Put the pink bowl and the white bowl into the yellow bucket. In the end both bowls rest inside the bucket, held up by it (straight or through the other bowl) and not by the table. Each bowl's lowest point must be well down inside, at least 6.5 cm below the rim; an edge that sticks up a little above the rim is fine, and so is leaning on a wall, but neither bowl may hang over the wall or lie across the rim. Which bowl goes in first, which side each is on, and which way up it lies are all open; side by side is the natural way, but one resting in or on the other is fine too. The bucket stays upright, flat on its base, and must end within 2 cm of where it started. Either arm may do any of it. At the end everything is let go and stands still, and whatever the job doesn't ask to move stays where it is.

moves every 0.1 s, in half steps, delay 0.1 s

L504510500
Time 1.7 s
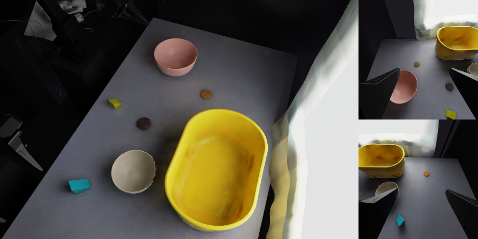C559 R435606282570564468459499409086 L487604396570563467457500410087

L517538496506500500500
L531572493510498502500
L539606494514496503500
L535626499518496503500
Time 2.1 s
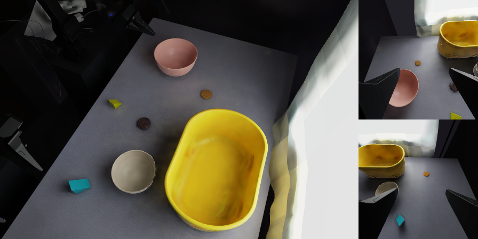C559 R435606282570564468459499409086 L492617395570566471458504409086

L526634504519496501500
L513630510519496501500
L501618513516498502500
L496590511513498501500
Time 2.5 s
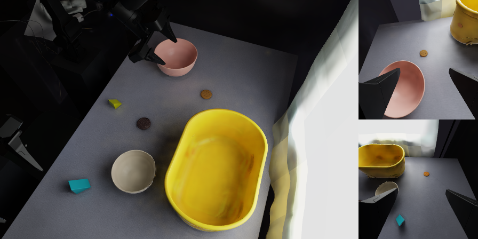C559 R435606282570564468459499409086 L495643397569570482460515410086

L495554509508500501500
L499520504
hold
hold
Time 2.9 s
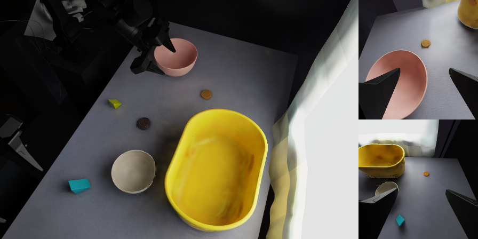C559 R435606282570564468459499409086 L494650398569571484460518410086

hold
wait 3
L503510499500500500460
L504522501500498500460
L506530502500498500461
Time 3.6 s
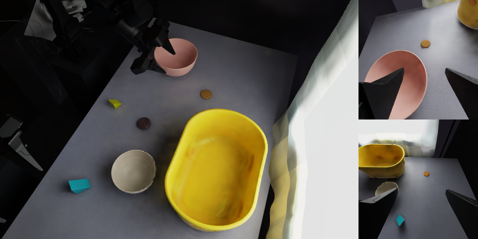C559 R435606282570564468459499409086 L495651398569571484460518410061

L504520501500500500482
L501520503
L502522501
L504526501
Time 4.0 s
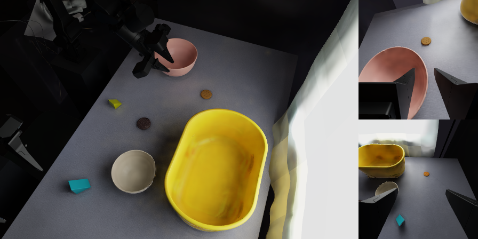C559 R435606282570564468459499409086 L495656398569571485461519410031

L506522502
L501516503
L502512501
L502516501
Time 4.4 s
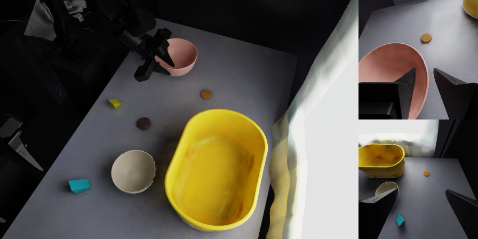C559 R435606282570564468460499409086 L496660398569571485461519410031

L502512501
L500508500
L502508501498498499500
L501506503498498499469
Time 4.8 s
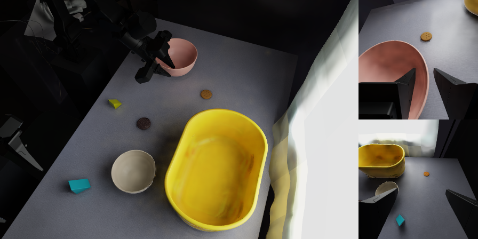C559 R435606282570564468459499409086 L496662398569571485461519410031

L499504502499500502469
L498502499499500502483
L500500500500500500493
L500502500500500500493
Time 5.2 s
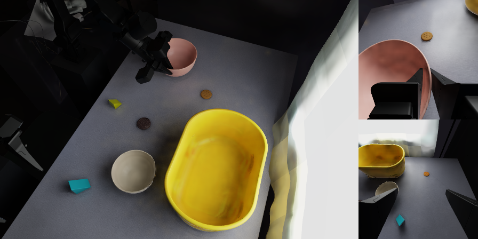C559 R435606282570564468459499409086 L496662399569571484461518410007

L500502500500500500493
L500490496
L501478492
L502472488
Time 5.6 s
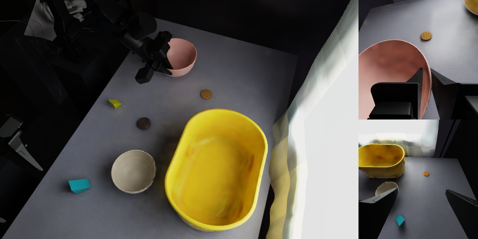C559 R435606282570564468459499409086 L496661398568571484461518410007

L505468487
L504480491
L503490497
hold
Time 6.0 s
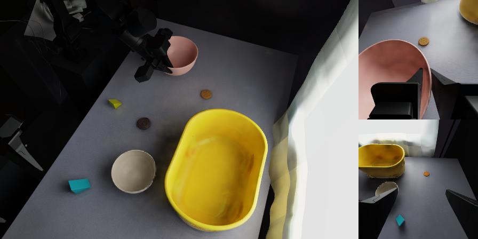C559 R435606282570564468459499409086 L497657396568571484460518410007

hold
hold
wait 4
L502494494
L510478485500502500493
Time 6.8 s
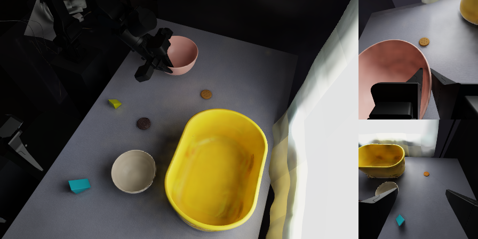C559 R435606282570564468459499409086 L497657396569571484461518410007

L521456469500506500493
L527434459500508500493
L526416450500510500493
L523402447500510500493
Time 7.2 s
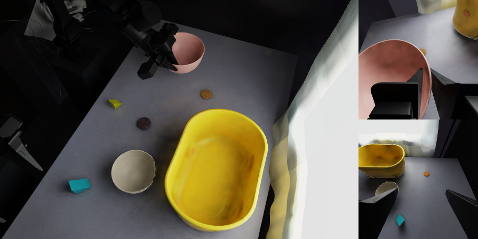C559 R435606282570564468459499409086 L501647389568571481458518411007

L515396446500512500493
L507396449502514501493
L498398454500512500493
L491406462500510500493
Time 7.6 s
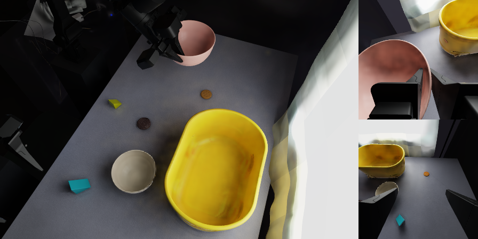C559 R435606282570564468459499409086 L504626379567571476450518415007

L487420472500508500493
L488440480499508502493
L492466488
L498488495
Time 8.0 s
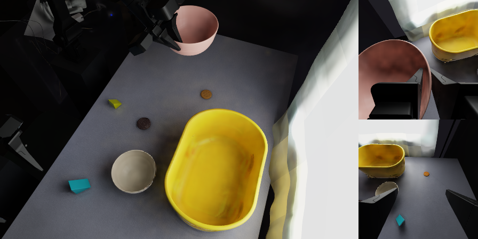C559 R435606282570564468459499409086 L502610373565571472445517418007

hold
hold
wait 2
L505502491
L520500465500504496493
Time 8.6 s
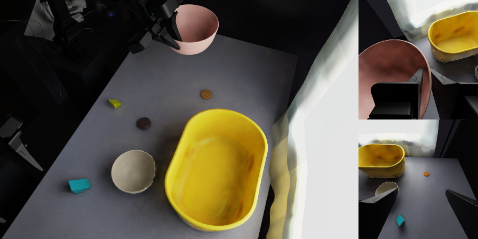C559 R435606282570564468459499409086 L503611373564571472445517418007

L536500430497508492493
L551502396494510489493
L557508370491512486493
L556518350489514485493
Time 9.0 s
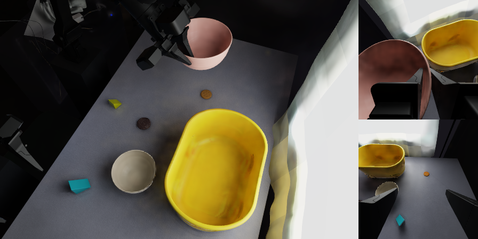C559 R435606282570564468459499409086 L512612354567565465441519421007

L547530336487514484493
L537538334487514484493
L521546341486514486493
L508548357487514489493
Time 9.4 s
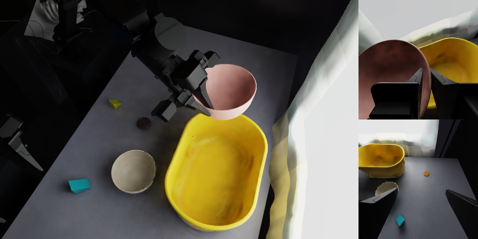C559 R435606282570564468459499409086 L519621321569555453435518426007

L498546379489512489493
L494538410492508493493
L495520447495506496493
L497506480
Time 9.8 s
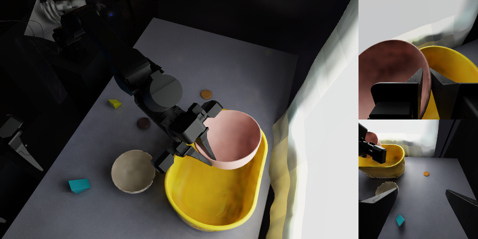C559 R435606282570564468459499409086 L518630302568549446431518430007

hold
hold
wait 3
L501510498493500508493
L503520499487500516493
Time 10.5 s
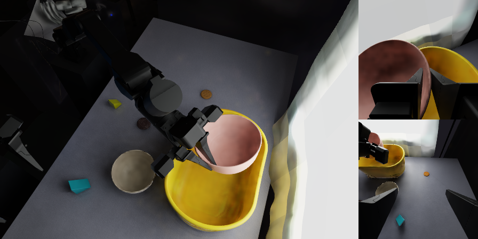C559 R435606282570564468459499409086 L518630302568549445431517430007

L503524499485502522493
L503524497484502524493
L501528496486502525493
L503526499484502524493
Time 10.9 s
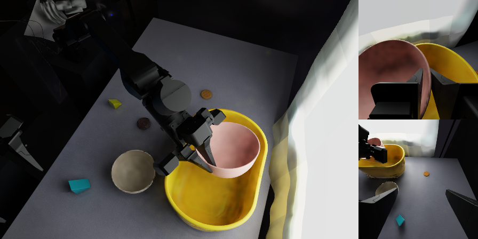C559 R435606282570564468459499409086 L519635302559553439430497429007

L501524496485504522493
L503524497485502522493
L503522497484502524493
L501524496484502524493
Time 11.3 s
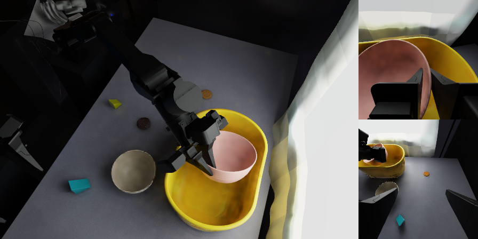C559 R435606282570564468459499409086 L519640302551555433432478430007

L503524497485502522493
L503526499487502523493
L503524499488502521493
L503518499489502517493
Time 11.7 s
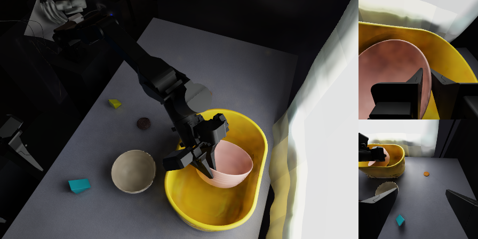C559 R435606282570564468459499409086 L520644302542555427436461434007

L503514499490502513493
L501510498492502510493
L499508497496500505523
L500502500499500502523
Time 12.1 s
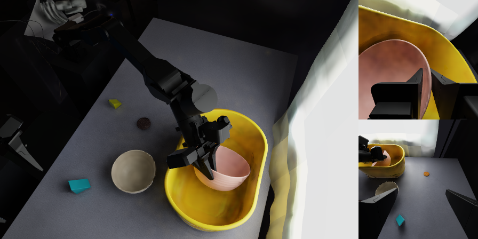C559 R435606282570564468459499409086 L520646302538553424439453436009

L502502501500500500521
hold
hold
hold
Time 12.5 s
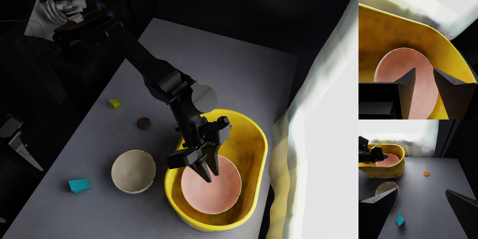C559 R435606282570564468459499409086 L520646301538553424438453437031

L500492500505498491500
L500480500511498483500
L499472502512496479500
L501472503511496478500
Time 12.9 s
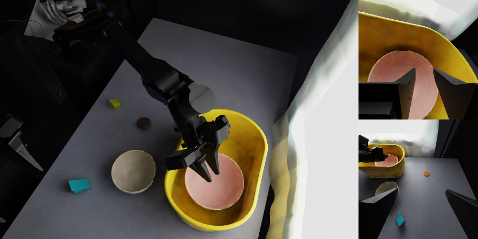C559 R435606282570564468459499409086 L520643301543554428435463434031

L503474503511496478500
L502476501511498478500
L502472501511498478500
L501472503510496480500
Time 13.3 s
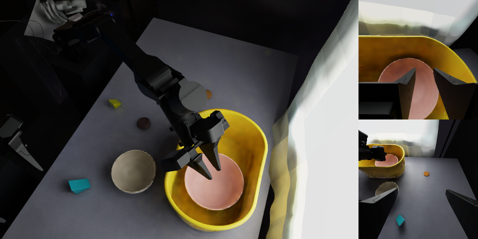C559 R435606282570564468459499409086 L520639301550553432432476431031

L501482503507498488500
L502494501
hold
hold
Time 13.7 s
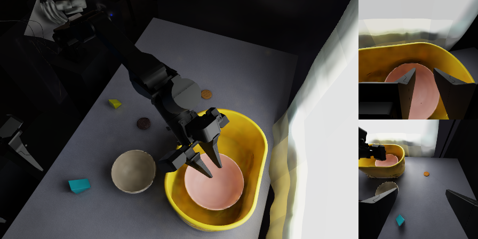C559 R435606282570564468459499409086 L520636301555551434431484430031

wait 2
L502492511
L506468539503494499500
L507440576505492498500
L507420610507488498500
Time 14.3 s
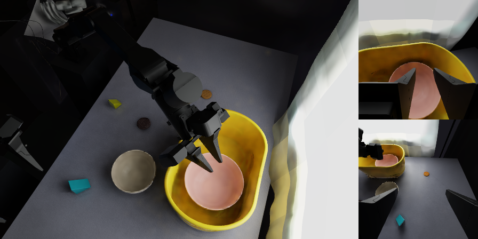C559 R435606282570564468459499409086 L521632306556552436432485428031

L499414630509488499500
L489418638509488499500
L480432628509488499500
L477452603507490498500
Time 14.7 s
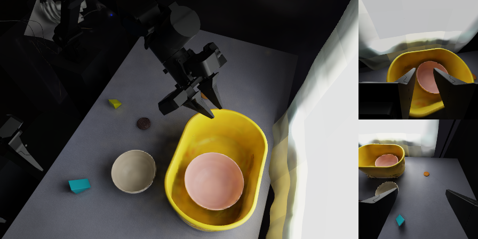C559 R435606282570564468459499409086 L521615331562555443438489422031

L482472564504494500500
L492490527
L498498506
hold
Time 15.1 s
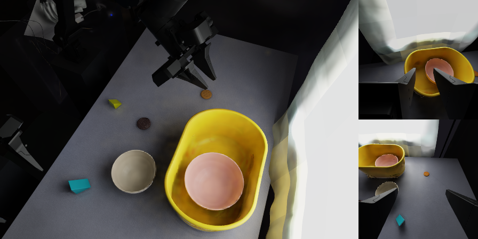C559 R435606282570564468459499409086 L518609342564556447441492420031

hold
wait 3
R508506501
R529524503504498500500
R557552507511496500500
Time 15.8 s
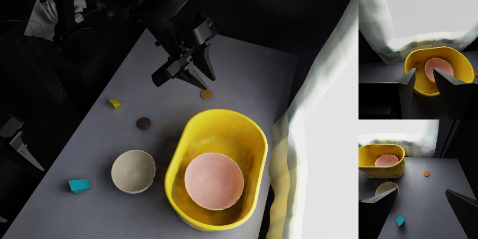C559 R437608282570564469460500408086 L518609342564556447441492420031

R580574514515494499500
R592596523518492498500
R592612534520492499500
R586624544519492501500
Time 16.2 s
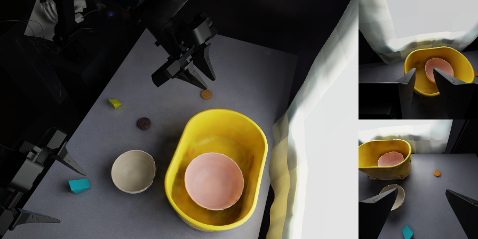C559 R454626287572566479464511407086 L518609342564556447441492420031

R575624551519494501500
R557618552519494501500
R542602546516494502500
R528582539512496502500
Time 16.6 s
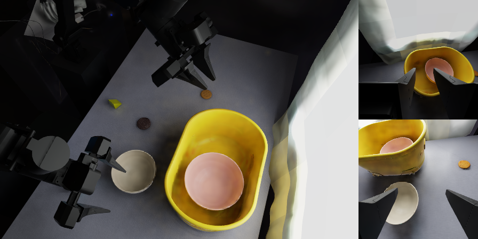C559 R466650297572569491467522408086 L518609342564556447441492420031

R515550527508498501500
R505520510
R499504502
hold
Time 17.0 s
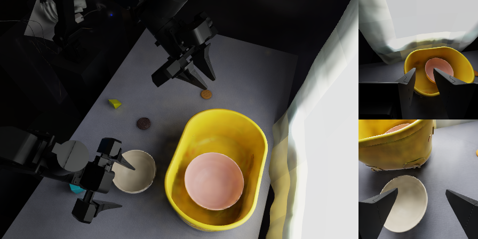C559 R468656300572570493468524409086 L518609342564556447441492420031

hold
hold
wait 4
R502510501500498500460
R504524501500498500460
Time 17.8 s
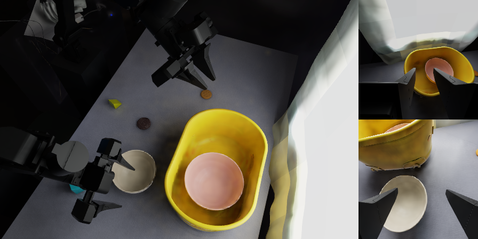C559 R468656300571570494468525409072 L518609342564556447441492420031

R504530500500500500460
R504528500500500500482
R503518499
R503516499
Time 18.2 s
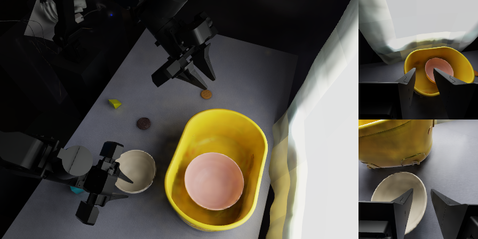C559 R468661300572570494468525409033 L518609342564556447441492420031

R504520501
R502520501
R502518501
R503518499
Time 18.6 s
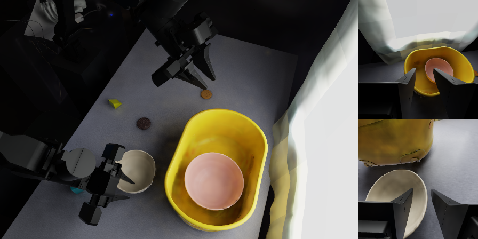C559 R469665301572570494469525408032 L518609342564556447441492420031

R503512499
R502508501
R503508499
R500506500498500499467 L501498503
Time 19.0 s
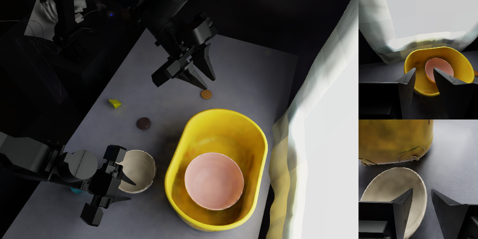C559 R469666300572570494469525408032 L518609342564556447441492420031

R500504500499500502467
R500502500499500502481
R502498501500500500492
R501500498500500500492
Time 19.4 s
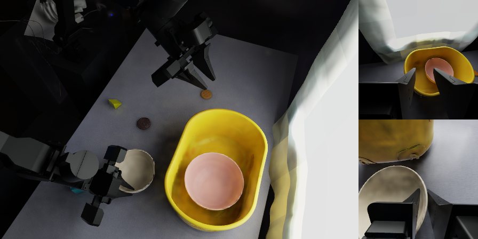C559 R469667301571570494468524408008 L518609342564556447441492420031

R501500498500500500492
R500490500
R500474500
R500468500
R500468500
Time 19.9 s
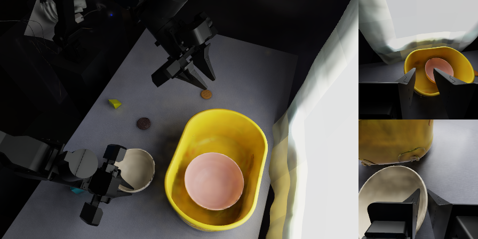C559 R469664300571570494468524408008 L518609342564556447441492420031

R500480500
R500490500
hold
hold
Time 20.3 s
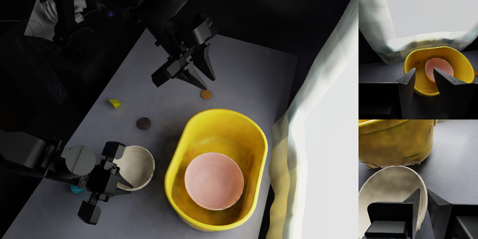C559 R469661300571570494468524408008 L518609342564556447441492420031

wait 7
R502492501
R508470497
R513440499
R514412497500498500492
R510394497500496500492
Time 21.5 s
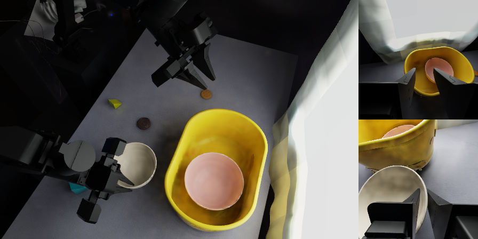C559 R471653300571570494468524408008 L518609342564556447441492420031

R500384500
R489386502500496500492
R481398504
R481420505
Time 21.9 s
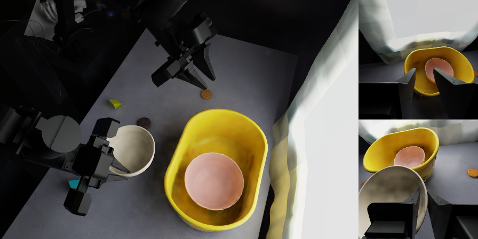C559 R471628300571570496471524407008 L518609342564556447441492420031

R485450505
R493480502
hold
hold
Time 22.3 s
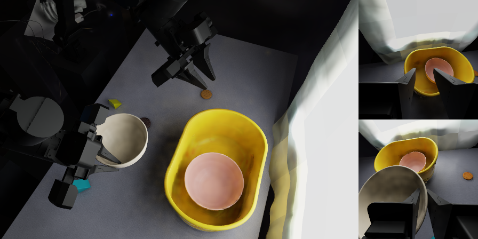C559 R469622300571570496471524407008 L518609342564556447441492420031

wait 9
R510500497499498497492
R534496496500496496492
R565492489498496493492
R595488483496496488492
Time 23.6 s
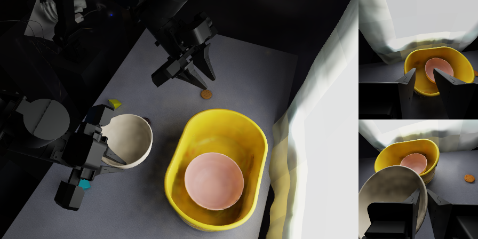C559 R474622299573569497473525407008 L518609342564556447441492420031

R615494480496494483492
R626502478495494481492
R629512477495492481492
R625522478495492481492
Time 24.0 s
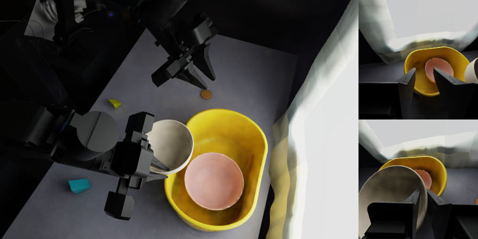C559 R497623295580560498479525405008 L518609342564556447441492420031

R614526482495492481492
R599530483494494483492
R580530488495496485492
R557524492496496488492
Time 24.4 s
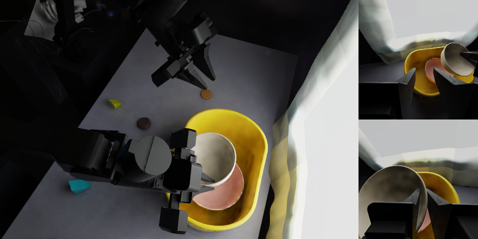C559 R520631291587550500487523404008 L518609342564556447441492420031

R534516494498498493492
R514506497
R503498499
hold
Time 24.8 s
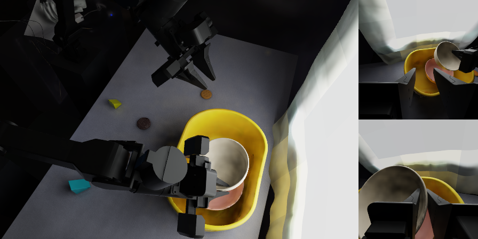C559 R525633291588547501489523403008 L518609342564556447441492420031

hold
hold
hold
R501508498489502502492
R501520496478502507492
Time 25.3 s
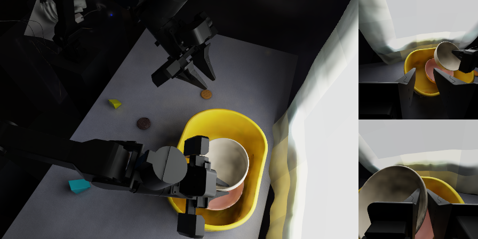C559 R525633291588547501489522403008 L518609342564556447441492420031

R503524497473502509492
R503524497473502509492
R503524497476504508492
R503526499476502508492
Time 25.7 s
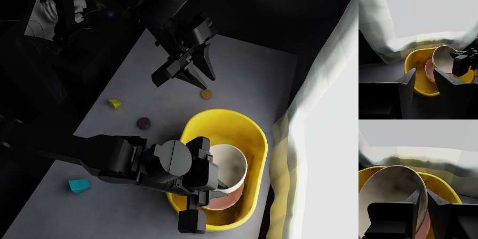C559 R525638290585551490487502401008 L518609342564556447441492420031

R501524496474502507492
R503524499473502509492
R503526499473502509492
R503524497476502508492
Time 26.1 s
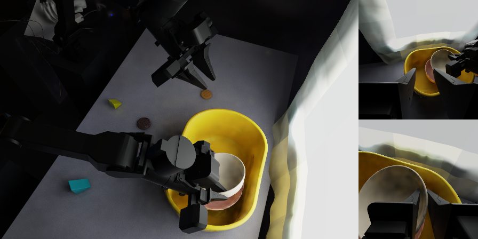C559 R525643289582554480487483402008 L518609342564556447441492420031

R501524496476504508492
R503524499473504509492
R503522497477502508492
R503518499481502505492
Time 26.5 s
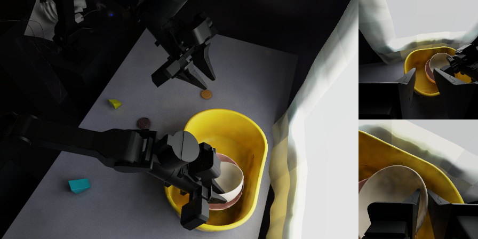C559 R525648289579554470488465407008 L518609342564556447441492420031

R501512498486502503492
R501510498488502504492
R503506499495500502522
R502502501498498499522
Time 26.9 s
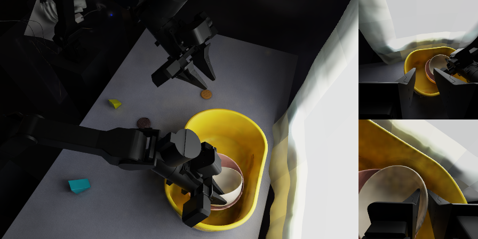C559 R525650289577553465489458410009 L518609342564556447441492420031

R500500500500500500520
hold
hold
hold
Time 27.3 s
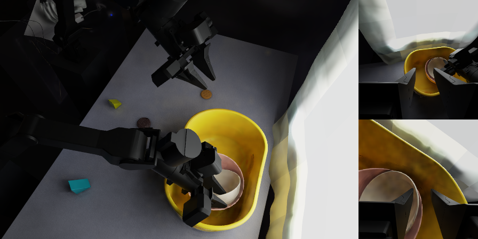C559 R525649289577553466489458410030 L518609342564556447441492420031

hold
R500490500508498497500
R500478500516496493500
R499470502521496491500
R499474502514498492500
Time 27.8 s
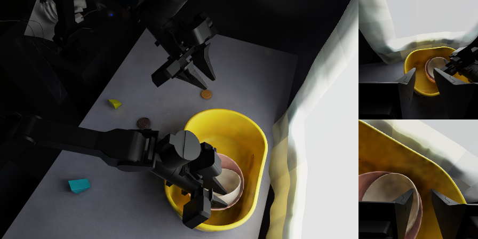C559 R526647289580553471488467406030 L518609342564556447441492420031

R499474504514498492500
R499472502518496492500
R500466504521496489500
R500474500516498491500
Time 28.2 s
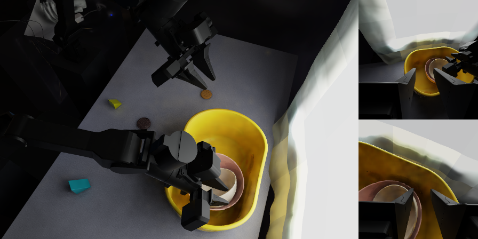C559 R526641288583551478487479403030 L518609342564556447441492420031

R499478502514498492500
R500476506514496492500
R500482504508496495500
R500494500
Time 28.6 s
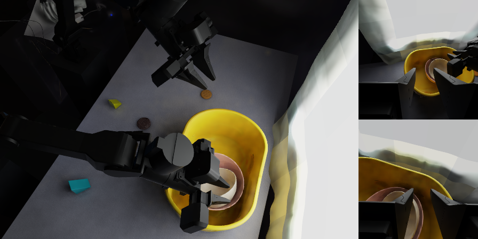C559 R526637289586549483487488402030 L518609342564556447441492420031

R502500501
hold
hold
hold
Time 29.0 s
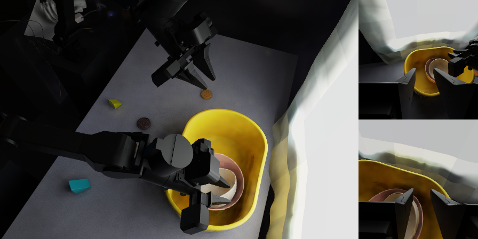C559 R526637289586549483487488402030 L518609342564556447441492420031

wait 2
R491492495
R473468487502504501500
R447444477505508504500
R419422466507510505500
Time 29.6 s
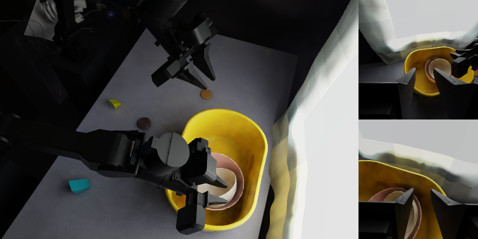C559 R523634288585550483487488402030 L518609342564556447441492420031

R398416464506510507500
R385418466506512507500
R380426477507510505500
R387444482505510504500
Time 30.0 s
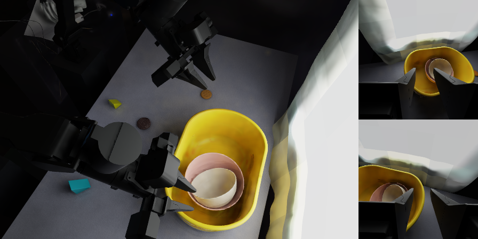C559 R502616281582553478479491403030 L518609342564556447441492420031

R407462490505508504500
R442478495504506501500
R477492499
R496500499
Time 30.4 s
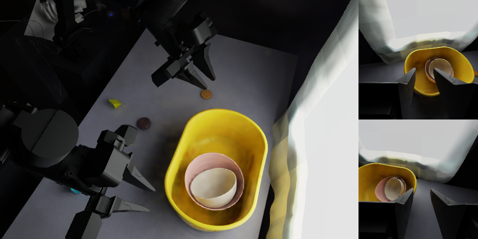C559 R487608279580555475475494403030 L518609342564556447441492420031

hold
hold
hold
hold
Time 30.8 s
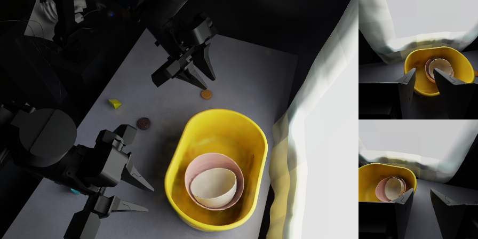C559 R487608279580555475475494403030 L518609342564556447441492420031

hold
hold
hold
hold
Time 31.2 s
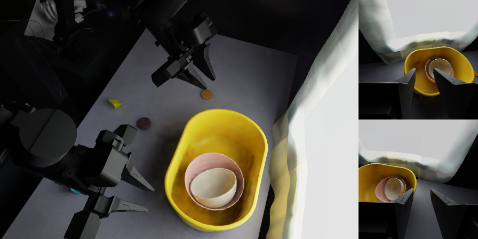C559 R487608279580555475475494403030 L518609342564556447441492420031

hold
hold
hold
hold
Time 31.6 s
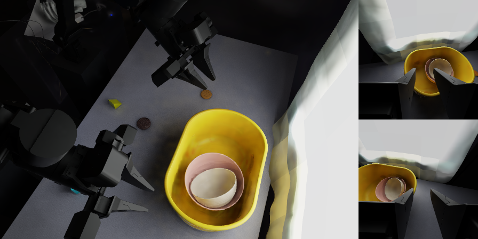C559 R487608279580555475474494404030 L518609342564556447441492420031

hold
hold
hold
hold
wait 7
done
